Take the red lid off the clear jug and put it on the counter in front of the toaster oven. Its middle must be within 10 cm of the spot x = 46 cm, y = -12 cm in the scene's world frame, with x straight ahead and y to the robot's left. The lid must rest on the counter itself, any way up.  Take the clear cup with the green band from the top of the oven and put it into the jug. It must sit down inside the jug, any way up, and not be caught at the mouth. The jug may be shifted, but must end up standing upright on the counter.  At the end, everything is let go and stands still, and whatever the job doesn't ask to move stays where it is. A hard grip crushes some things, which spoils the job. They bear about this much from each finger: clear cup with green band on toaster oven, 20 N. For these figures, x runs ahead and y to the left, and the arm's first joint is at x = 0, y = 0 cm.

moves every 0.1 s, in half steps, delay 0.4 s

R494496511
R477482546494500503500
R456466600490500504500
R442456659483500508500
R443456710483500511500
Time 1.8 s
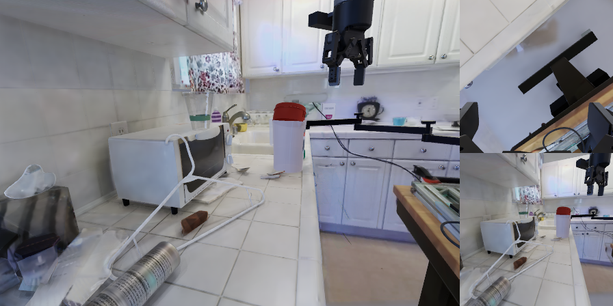C514 R569500384500600499585501552085

R457462752481502515500
R481474781482502519500
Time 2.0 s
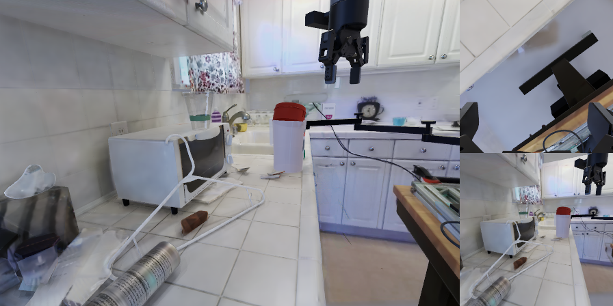C514 R566498388499600497585502552085

R512490791485502522500
R540506781488502522500
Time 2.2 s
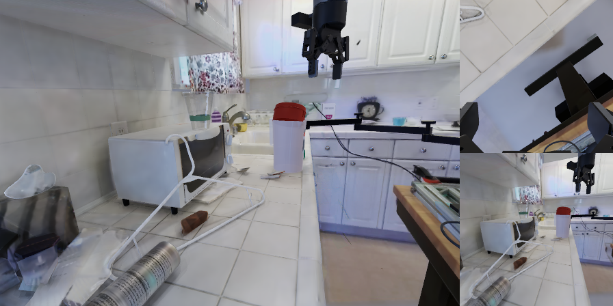C514 R561494403497600492585507552085

R560516746492504521500
R564520694494504517500
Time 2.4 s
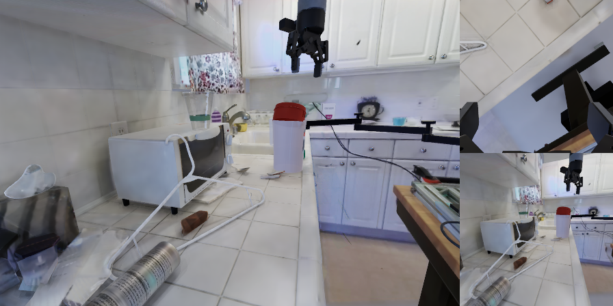C514 R557490426492599487585514551085

R550516622497502511500
R525510553
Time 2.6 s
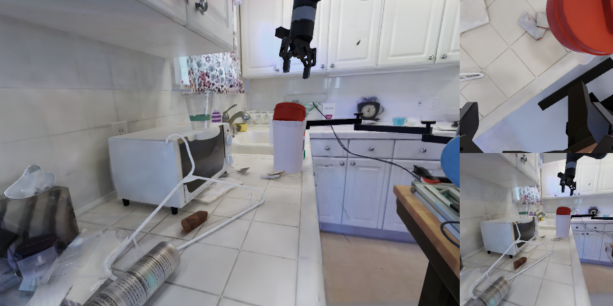C514 R558489453485597483584522550085

R508506512
R500504500
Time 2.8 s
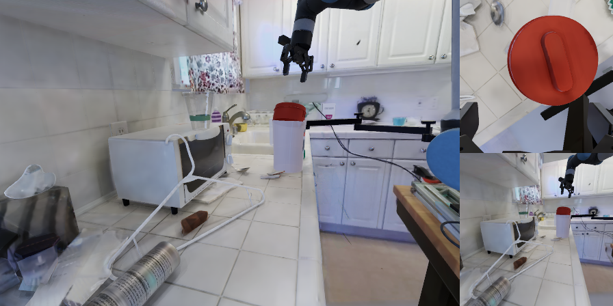C514 R564490474478596481583528548085

R500504500
hold
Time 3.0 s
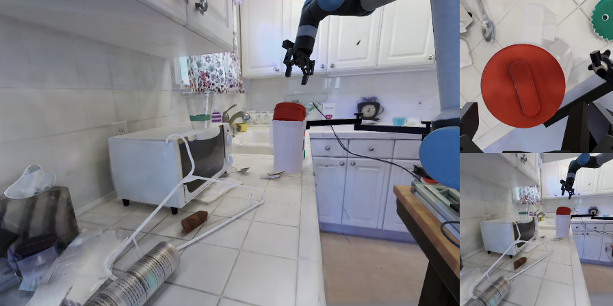C514 R568492485475595480582531547085

hold
hold
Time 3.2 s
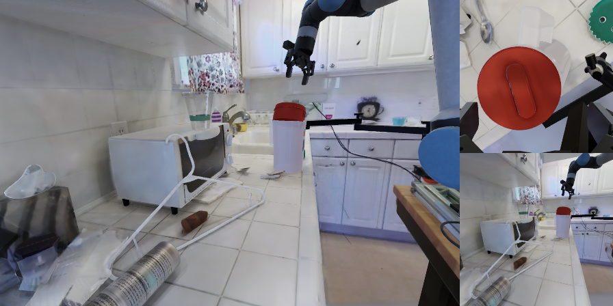C514 R568492485475595480582532548085

R491528490497488503500
R469586463488462508500
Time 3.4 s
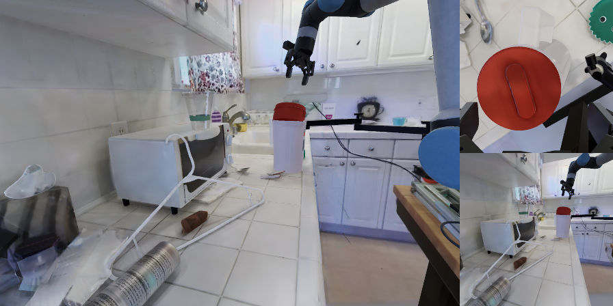C514 R568492485475595480582532547085

R453636437482440513500
R455628436482442513500
R476570462491468508500
R491520490497490503500
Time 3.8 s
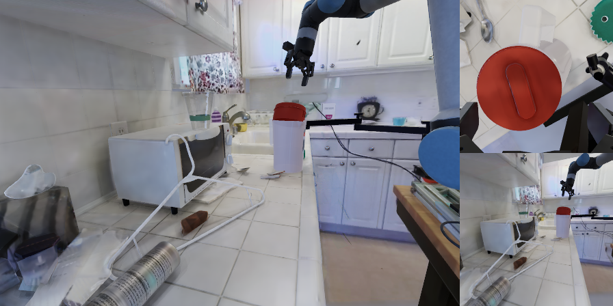C514 R567495484475594478580533551085

hold
hold
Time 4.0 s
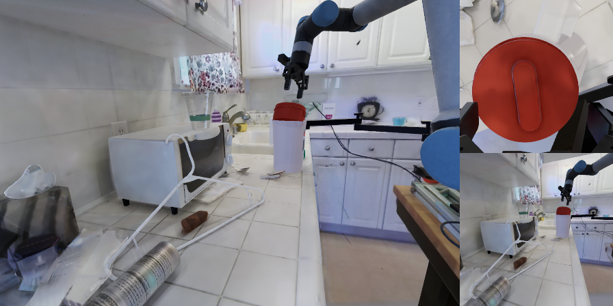C514 R563507479476592468567539563085

hold
hold
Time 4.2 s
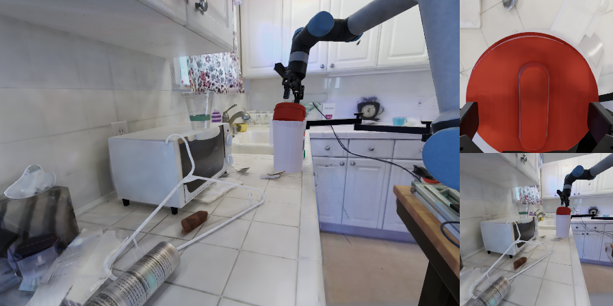C514 R561513476477590463560543567085

R499500499500500500460
R499500499500500500460
R499500499500500500460
R500500500500500500460
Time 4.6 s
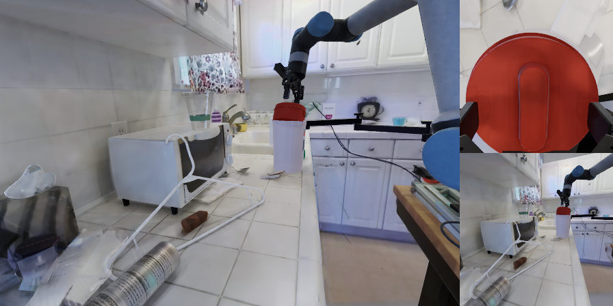C514 R561513476477590463560543567085

R500500500500500500460
R500500500500500500460
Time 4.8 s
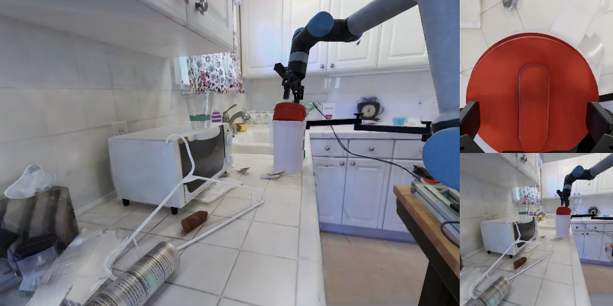C514 R561513476477590463560543567075

R500500500500500500474
R500500500500500500476
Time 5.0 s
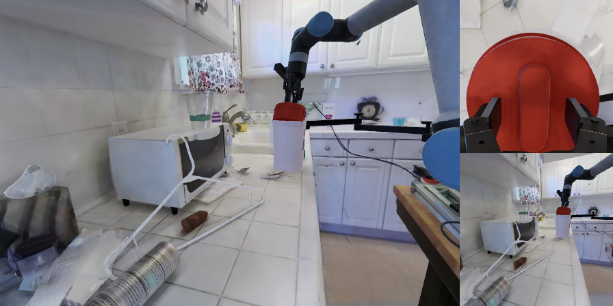C514 R561513476477590463560543567046

R500500500500500500476
R500500500500500500476
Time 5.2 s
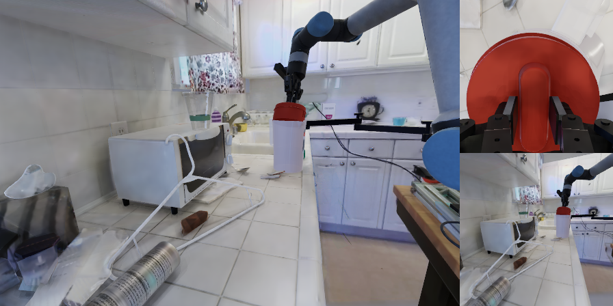C514 R561513476477590463560543567025

hold
hold
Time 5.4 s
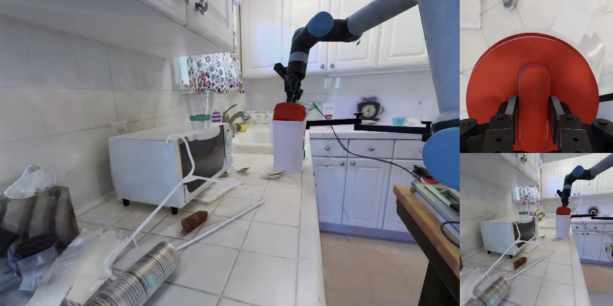C514 R561513476477590463560543567023

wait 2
R500466500
R500432500
R493402471506514495490
R485400443512528486490
R488432449510524488490
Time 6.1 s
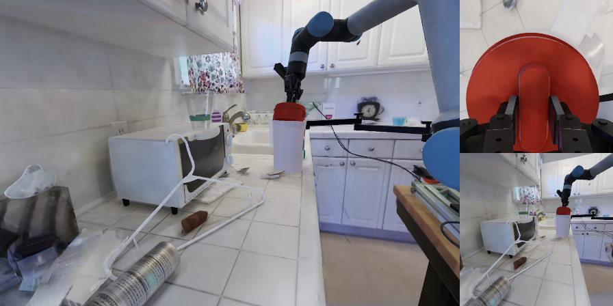C514 R561513476477590463560543567023

R495468477505510493490
hold
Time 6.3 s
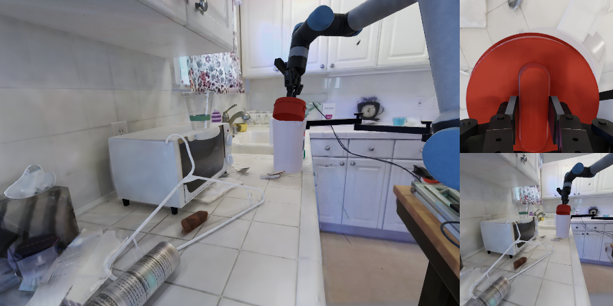C514 R561506475477590463561543567023

hold
hold
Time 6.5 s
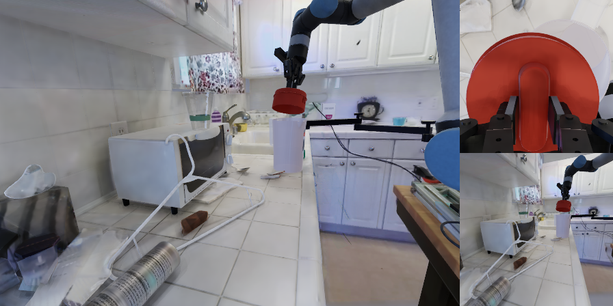C514 R559498470478592468569538562023

hold
R498502491501502499490
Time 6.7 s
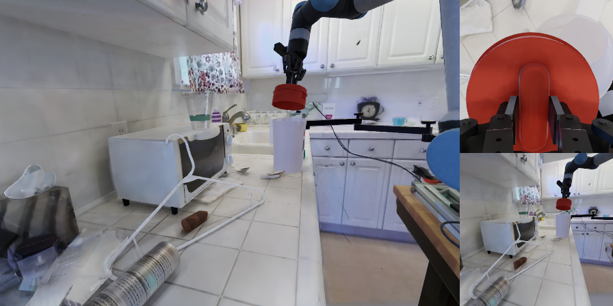C514 R559496468479593470570536561023

R489508470507506490490
R479516438514510479490
R471522410521514473490
R472524395525518471490
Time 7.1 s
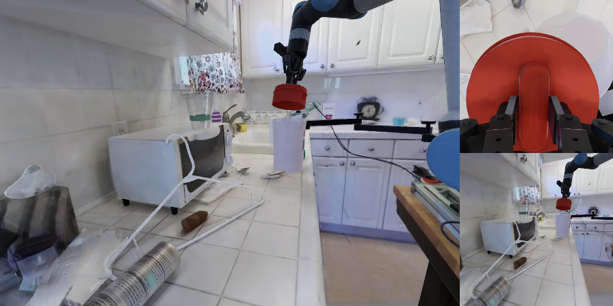C514 R559496468479593470571536561023

R476524394531522474490
R481522403531524480490
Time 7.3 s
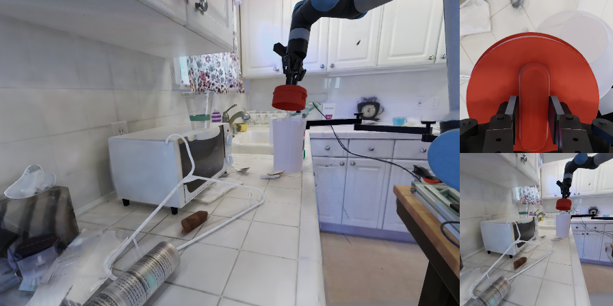C514 R558497465481594472573532560023

R489518420528520486490
R494510446517514492490
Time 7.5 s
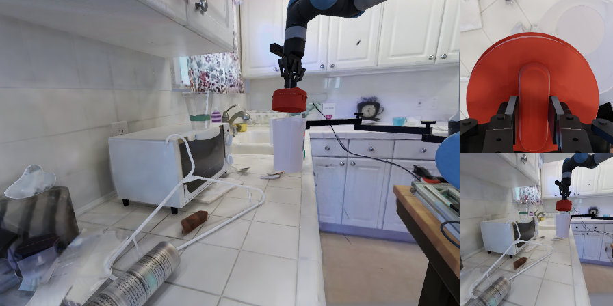C514 R555499457489597479578521559023

R498504474510506496490
R499500493
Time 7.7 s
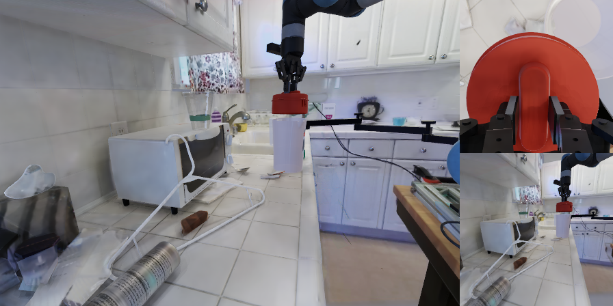C514 R553501448496599489583510555023

hold
hold
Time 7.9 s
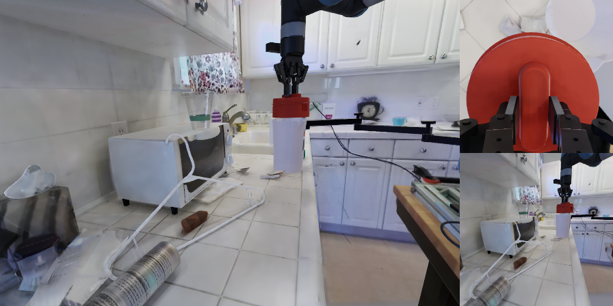C514 R552503441499600497587502550023

hold
R497514497500502500490
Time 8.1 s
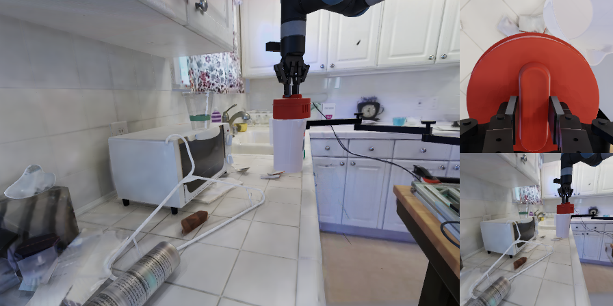C514 R552503439500600500588500548023

R489550494500510500490
R478600485500520500490
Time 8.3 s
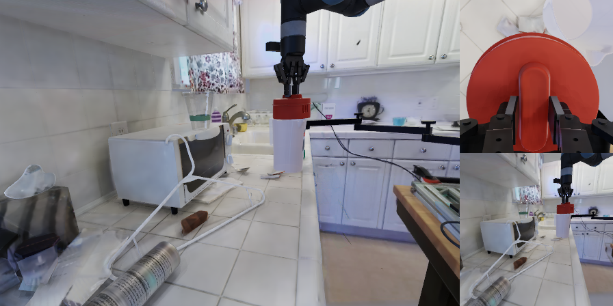C514 R552503439500600500588500548023

R470646473500532500490
R471676456500538500490
R478686441499540499490
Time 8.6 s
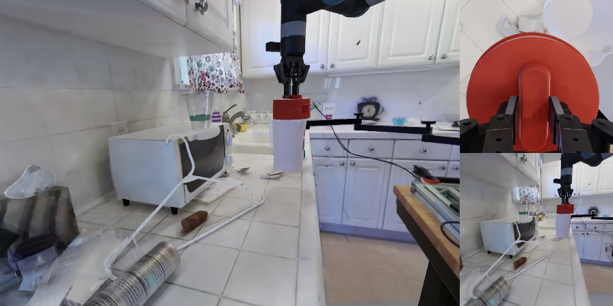C514 R552504439500600500588500548023

R492680429497540500490
R502656428497536500490
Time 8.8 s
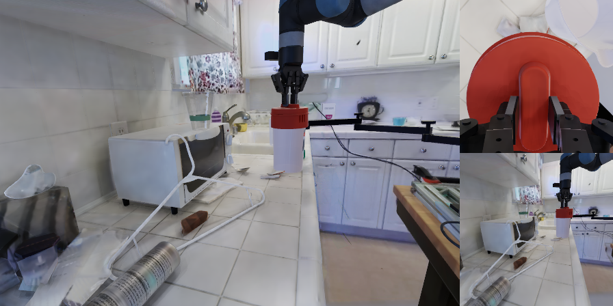C514 R550513438500600500591500541023

R508622435500530500490
R508578455500518500490
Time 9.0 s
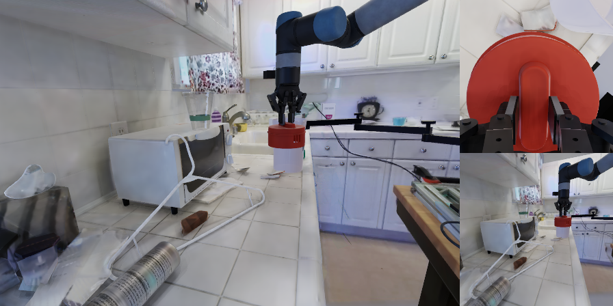C514 R547529434500600501595500530023

R505538476500508500490
R502512493
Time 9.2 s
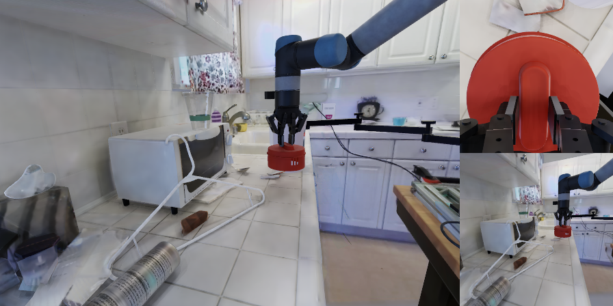C514 R546545427500600500598500518023

R501504499
R501504499
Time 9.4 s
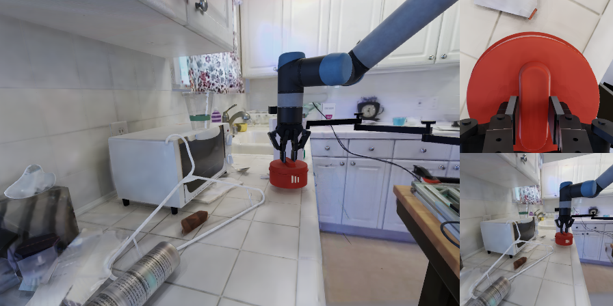C514 R547555422500600500600500509023

R501504499
hold
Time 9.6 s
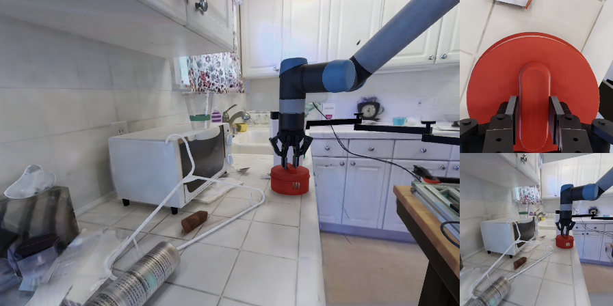C514 R547557420500600500600500507023

hold
hold
hold
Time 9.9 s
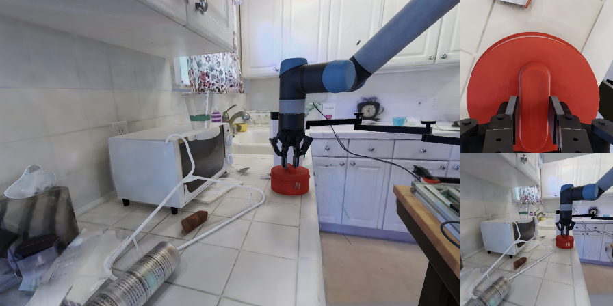C514 R547558420500600500600500507023

R500502500500500500514
R500500500500500500513
R500500500500500500513
R500500500500500500506
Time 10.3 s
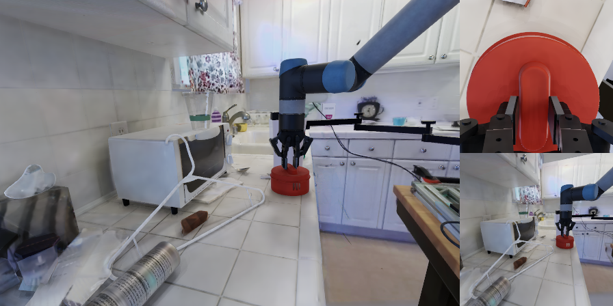C514 R547558420500600500600500507023

hold
hold
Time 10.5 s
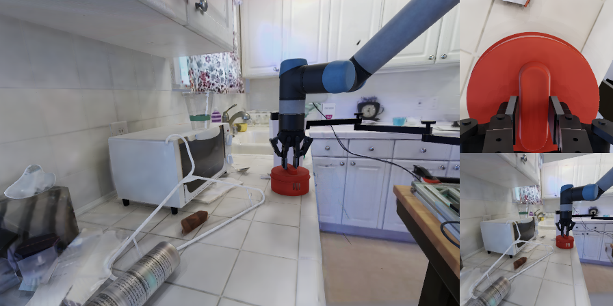C514 R547558420500600500600500507027

hold
hold
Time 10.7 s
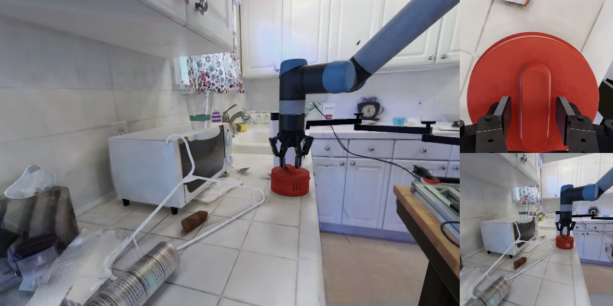C514 R547558420500600500600500507036

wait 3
R500464500500500500523
R500430500500500500523
R486390499503514506521
R469380499505526512508
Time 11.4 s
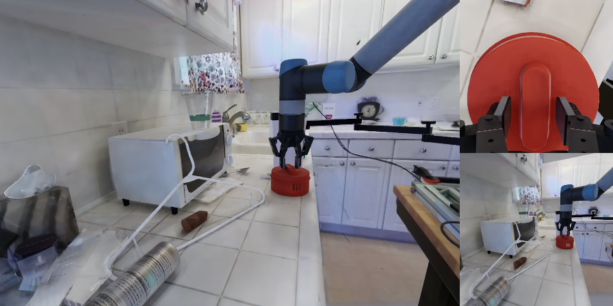C514 R547558420500600500600500507036

R444378495506536516500
R431386493505536517500
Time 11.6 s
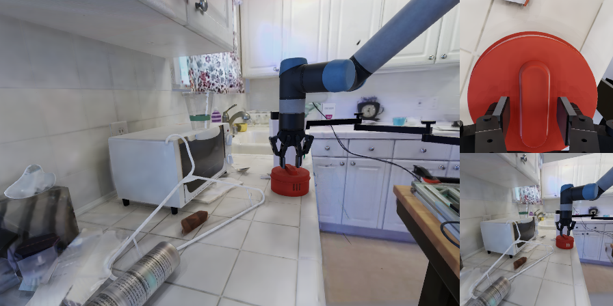C514 R548555420500600500600500507044

R417394489505536517500
R413396488505536517500
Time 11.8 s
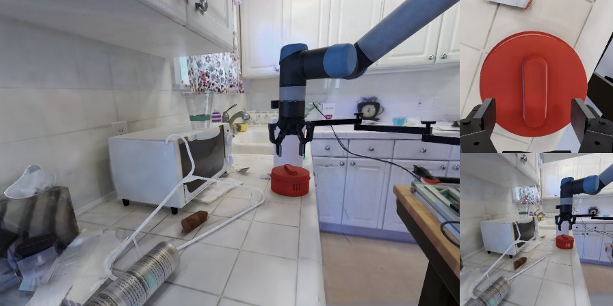C514 R546546420498600500600502503059

R407402488506534516500
R407408488506534516500
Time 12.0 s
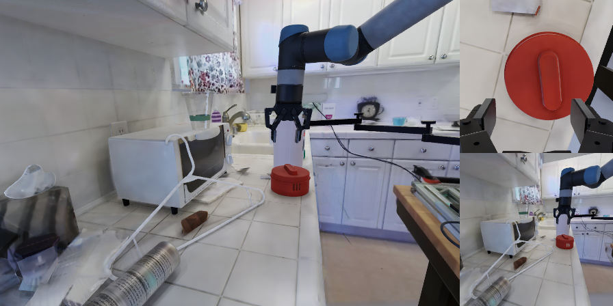C514 R541535419494600503599506492059

R403412486506534516500
R400414486505536517500
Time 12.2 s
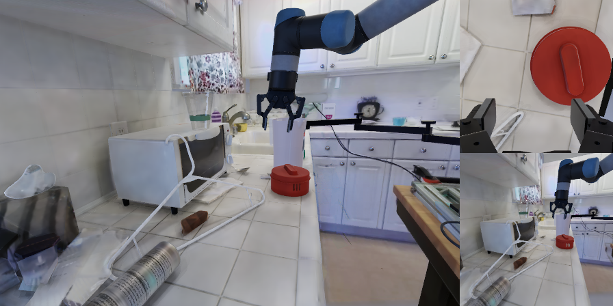C514 R534526418489599505597512481059

R397418486505536517500
R400422486504536516500
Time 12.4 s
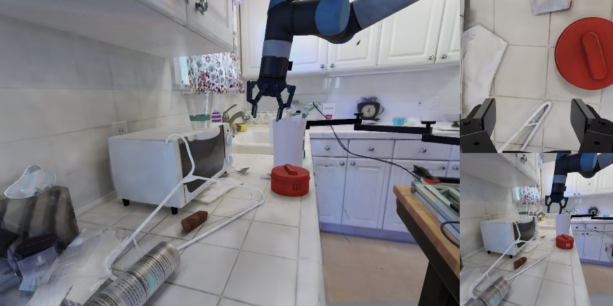C514 R526518417485598508594517470059

R397422486505534514500
R397422486505534514500
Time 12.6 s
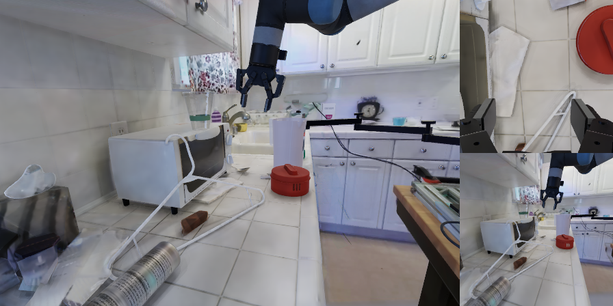C514 R517510416481597512589522461059

R432450491504522510500
R471478495501510504500
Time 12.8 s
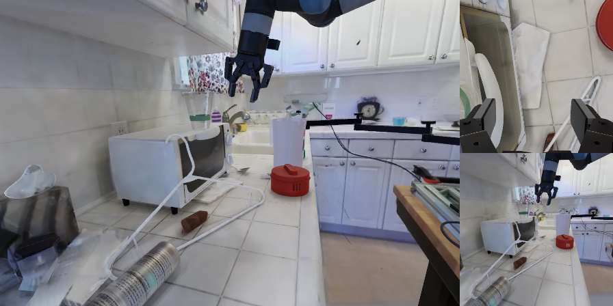C514 R508502415477596516583528451059

hold
hold
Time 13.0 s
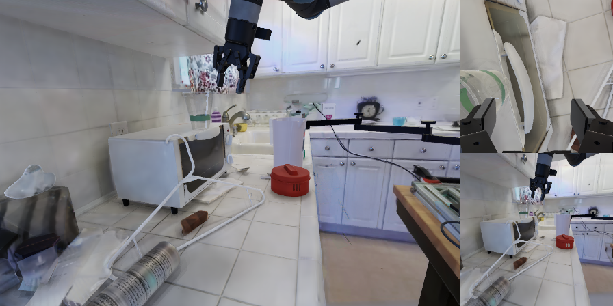C514 R499495414475595520576532443059

hold
hold
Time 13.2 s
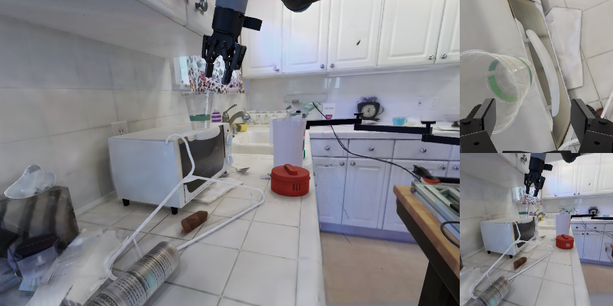C514 R493491413473594523571535438059

R498504504500496500500
R492516512500482500500
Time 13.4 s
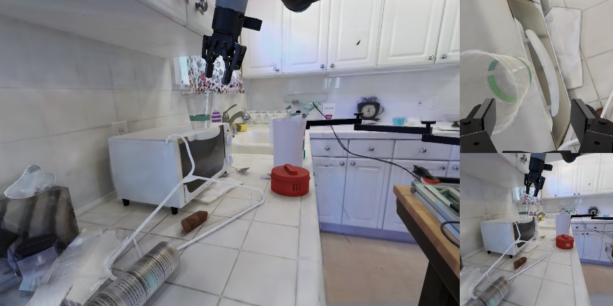C514 R493491413473594523571535438059

R489532524500466500500
R486544535500454500500
R488548538500452500500
R489542535500456500500
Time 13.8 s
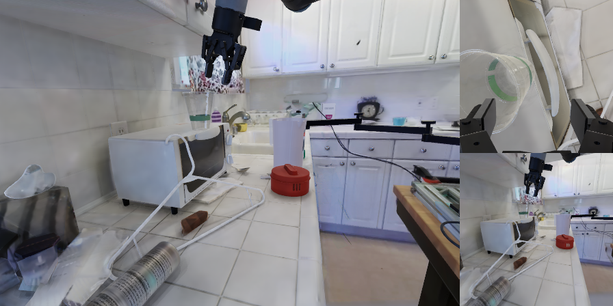C514 R493491413473594522572535440059

R493530525501468501500
R497516514500484500500
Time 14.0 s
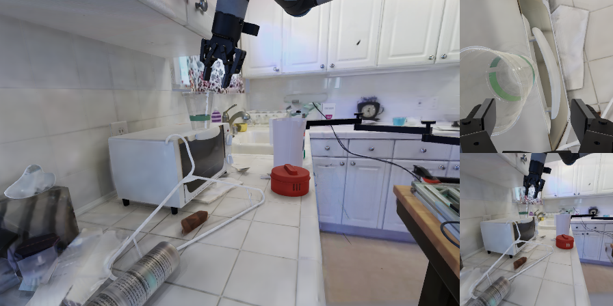C514 R492494415470594519578535448059

R500508506
R501504501
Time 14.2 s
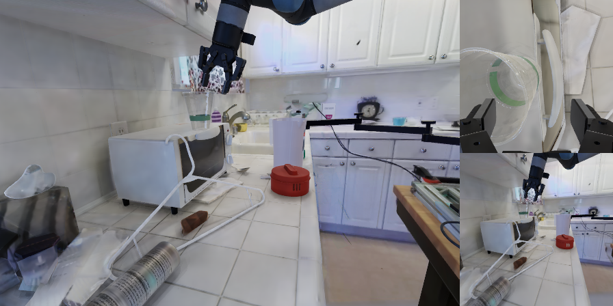C514 R491498419468594514585535461059

hold
hold
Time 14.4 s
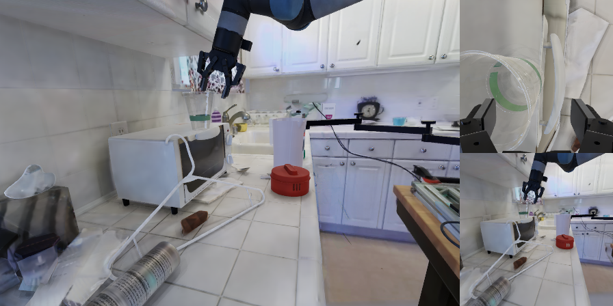C514 R490500421466593512588536469059

hold
hold
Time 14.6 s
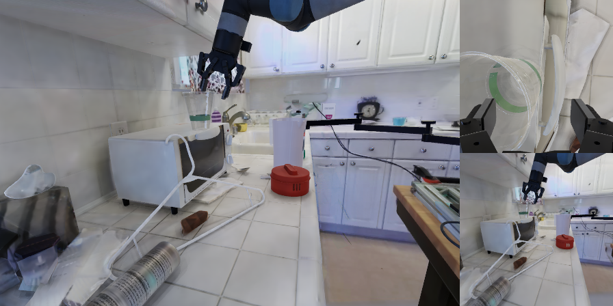C514 R490501421466594511589535470059

R501500501500500500460
R500500500500500500460
R500500500500500500460
R500500500500500500466
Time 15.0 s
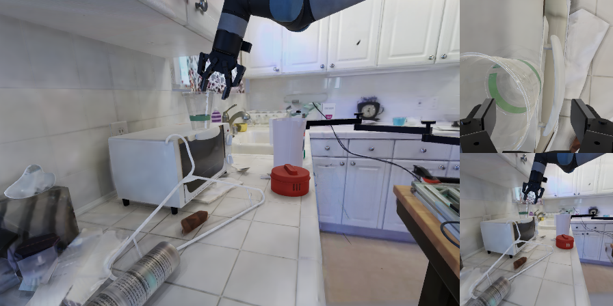C514 R490501421466594511589535470059

R500500500500500500482
R500500500500500500491
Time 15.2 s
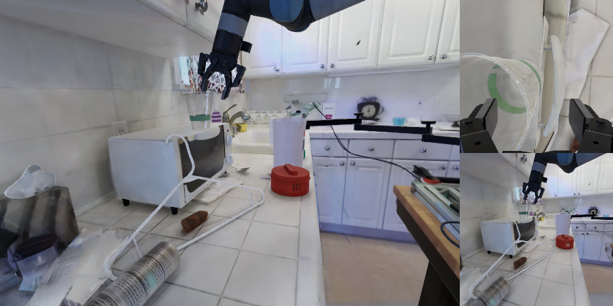C514 R490501421466594511589535470049

hold
hold
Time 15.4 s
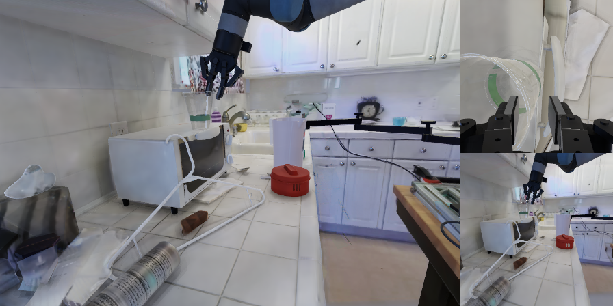C514 R490501421466594511589535470020

hold
hold
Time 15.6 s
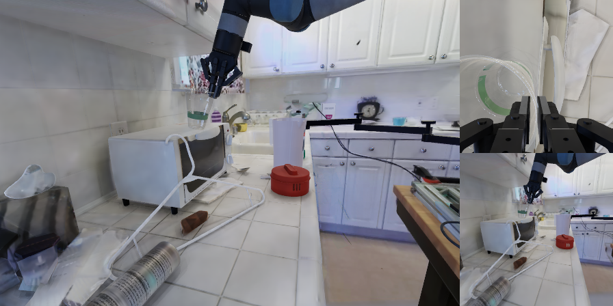C514 R490501421466594511589535470007

hold
hold
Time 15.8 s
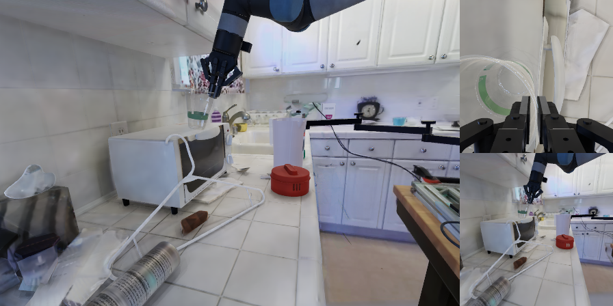C514 R490501421466594511589535470007

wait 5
R514470498
R530440497
R527444497
R513472499
R500494500
R500494500
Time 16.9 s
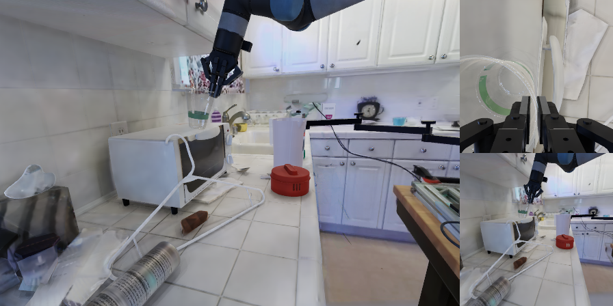C514 R491499421467594511589535470007

R500496500
R500496500
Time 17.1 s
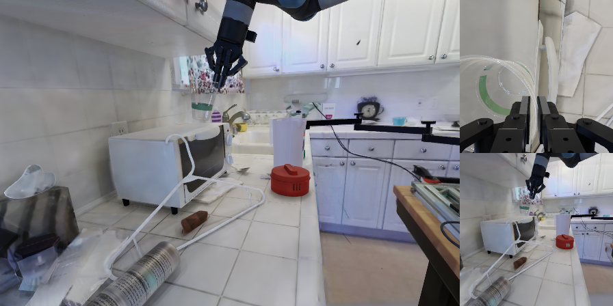C514 R494494421467594511589535470007

R500496500
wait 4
R516498520500504497500
R562498571499512490500
R629498634495522480500
R695496680493530471500
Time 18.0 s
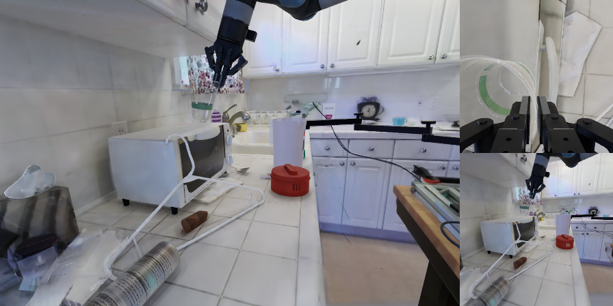C514 R494494421467594511589535470007

R741492686486534467500
R668492618491522478500
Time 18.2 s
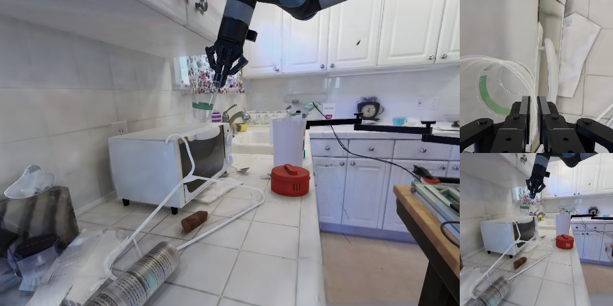C514 R495493423468594511589534469007

R671490595487522480500
R678488578487520480500
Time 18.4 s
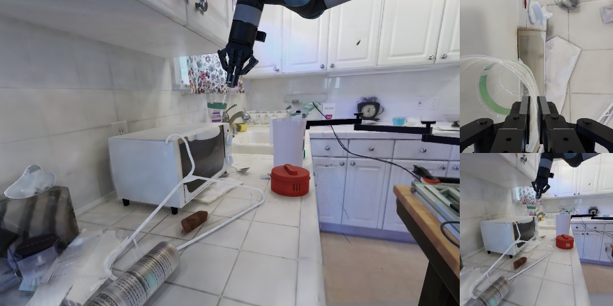C514 R508493435475596512588528462007

R716484584481526477500
R645488546488516487500
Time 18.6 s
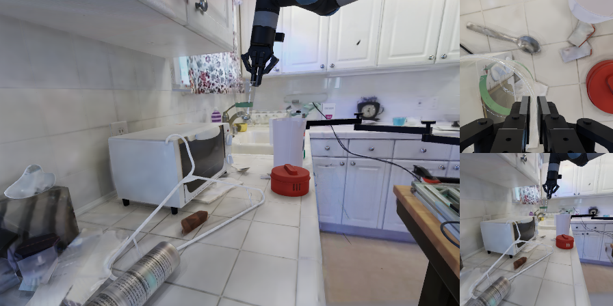C514 R529493451486598510586517452007

R566494518495508494500
R518500505
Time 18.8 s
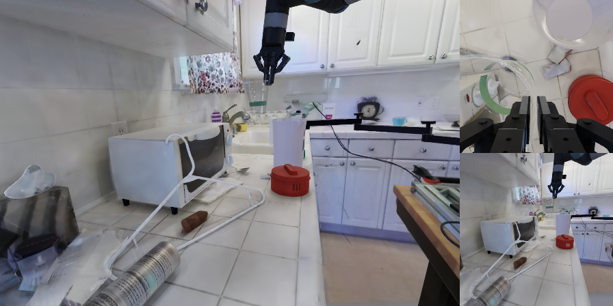C514 R542492458492599507584511447007

R500502500
hold
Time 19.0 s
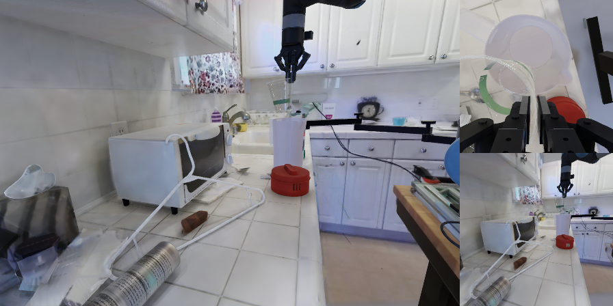C514 R560491465499600502580502440007

hold
hold
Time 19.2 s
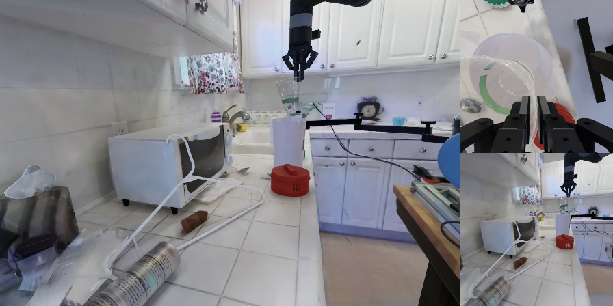C514 R565490467500600501579500438007

hold
R498566504496500496500
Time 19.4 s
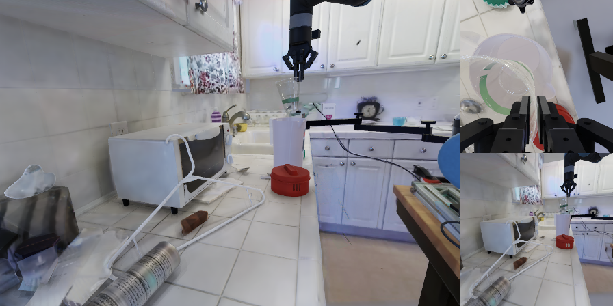C514 R566490467500600501579500438007

R499686501488500487500
R503734492485500481500
R503658489491500487500
R503550494
hold
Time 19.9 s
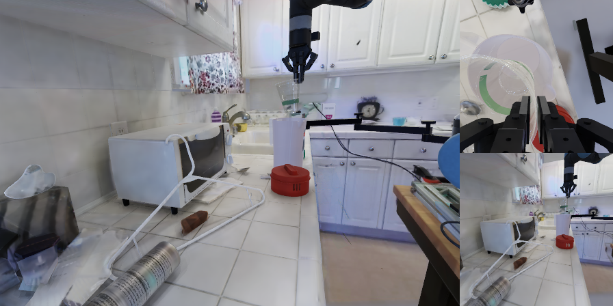C514 R565496467502600500579498438007

hold
hold
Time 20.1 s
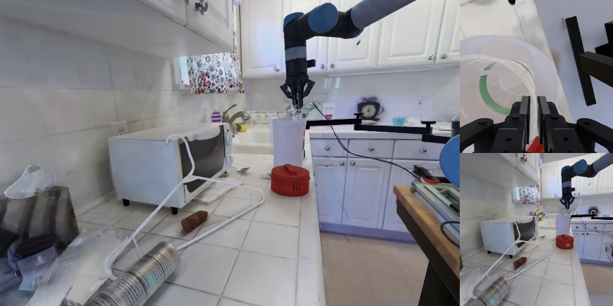C514 R566518466508600495578490439007

hold
R496544504495500494500
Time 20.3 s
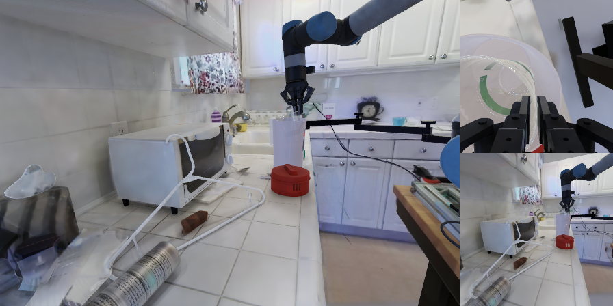C514 R566521466509599494578490439007

R490626509484500482500
R488662508481500477500
R494612503488500484500
R499536499
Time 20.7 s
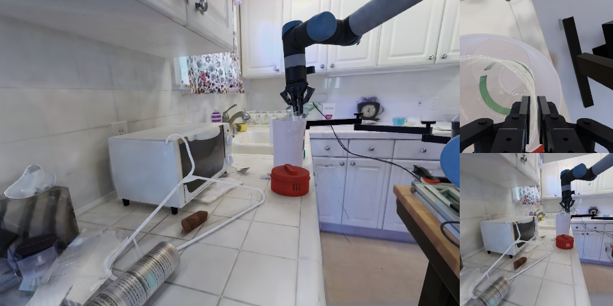C514 R566521466509599494578489439007

hold
hold
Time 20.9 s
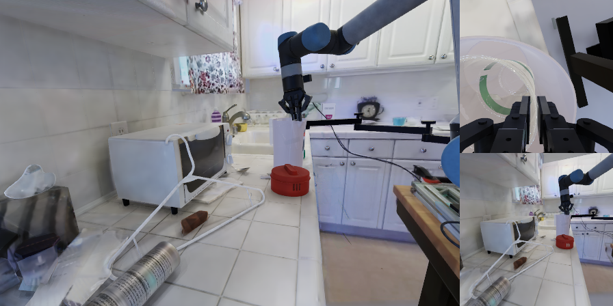C514 R565533467515598489577482439007

hold
R499500499500500500508
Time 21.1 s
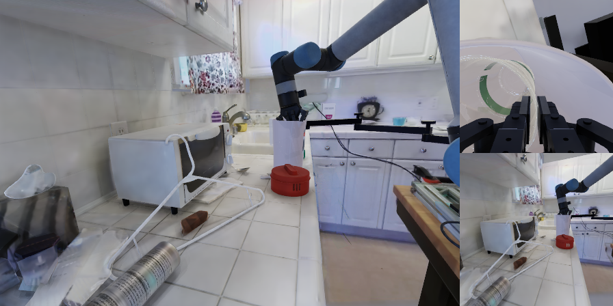C514 R565542467519597486576476440007

R499500499500500500508
R500500500500500500507
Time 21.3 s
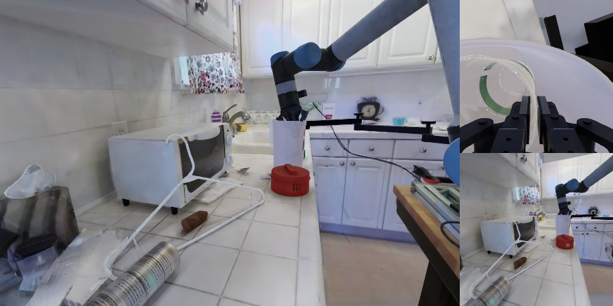C514 R565542467519597486576476440007

R500500500
hold
hold
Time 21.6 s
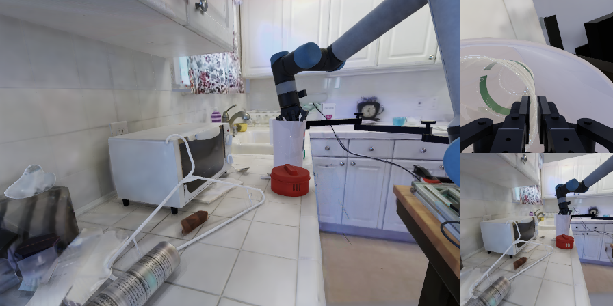C514 R565542467519597486576476440011

hold
hold
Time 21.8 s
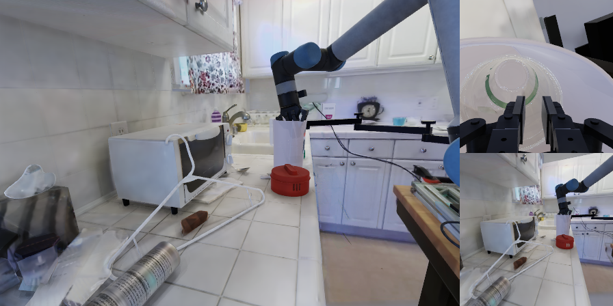C514 R565542467519597486576476440015

hold
hold
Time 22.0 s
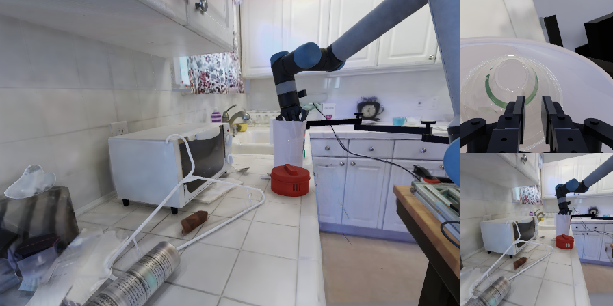C514 R565542467519597486576476440015

R497462503
R494426503
R491396505
R493396504
R491394505
R493392504
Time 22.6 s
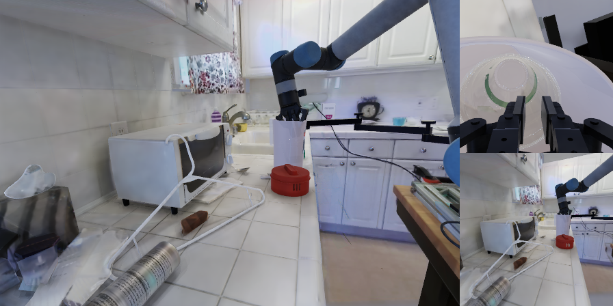C514 R564539467519597486576476440015

R490392504
R491392502
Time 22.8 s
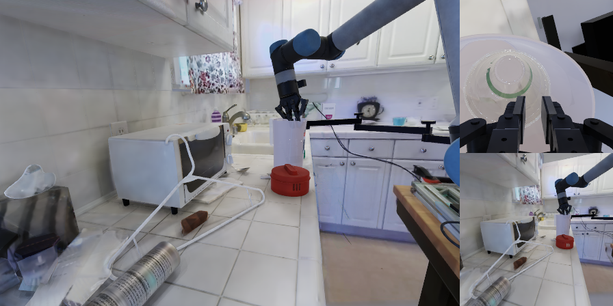C514 R564530467520597486576476440015

R494430503
R496466501
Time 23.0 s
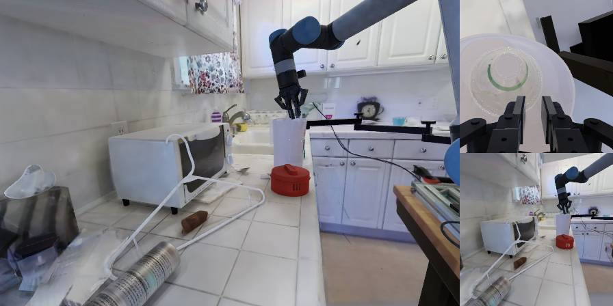C514 R563521468520597486576476440015

R499496501
R499496501
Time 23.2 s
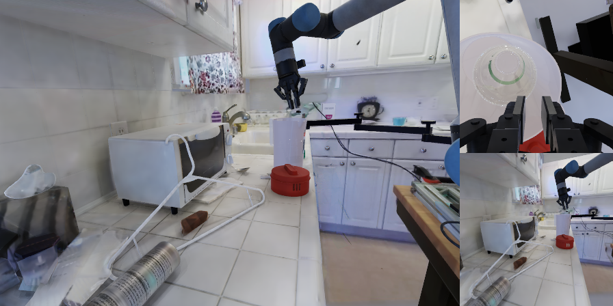C514 R563512468520597486576476440015

hold
hold
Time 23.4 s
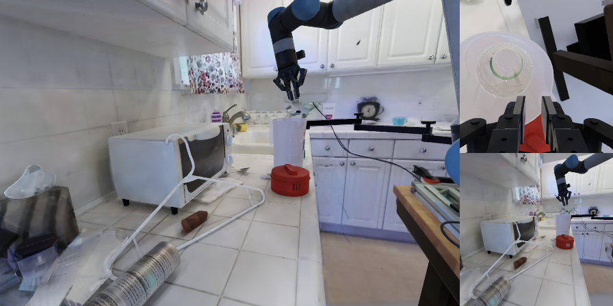C514 R562506468520597486576476440015

hold
hold
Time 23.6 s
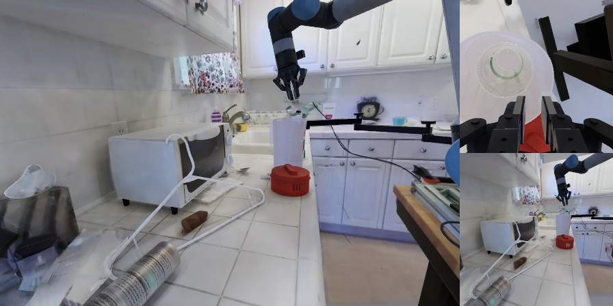C514 R562506468519597486576476440015

hold
hold
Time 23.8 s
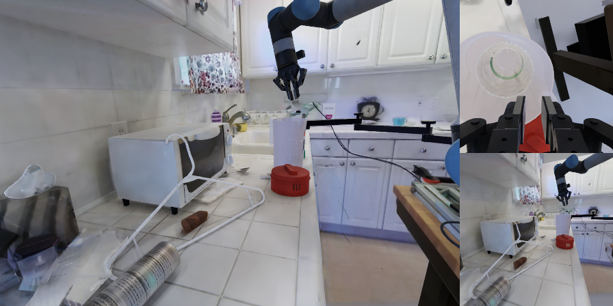C514 R562506468519597486576476440015

hold
hold
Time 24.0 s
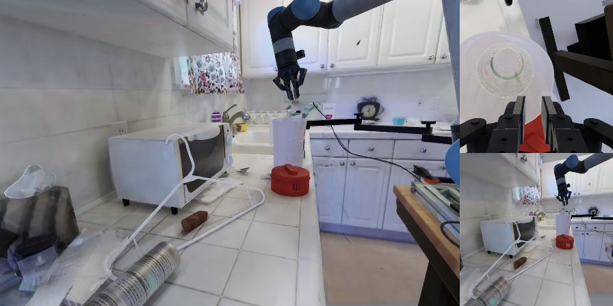C514 R562506468519597486576476440015

hold
hold
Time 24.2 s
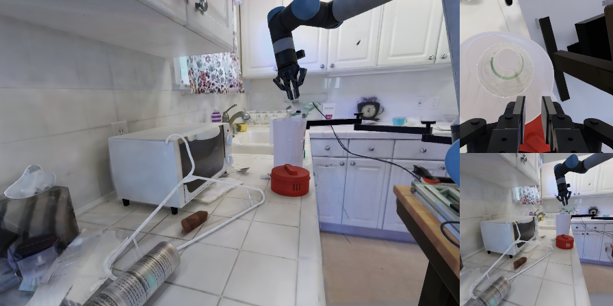C514 R562506468519597486576476440015

hold
hold
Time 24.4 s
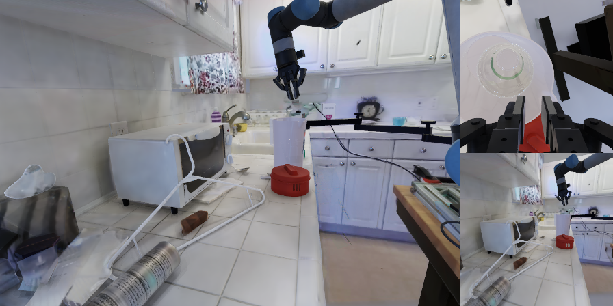C514 R562506468519597486576476440015

done
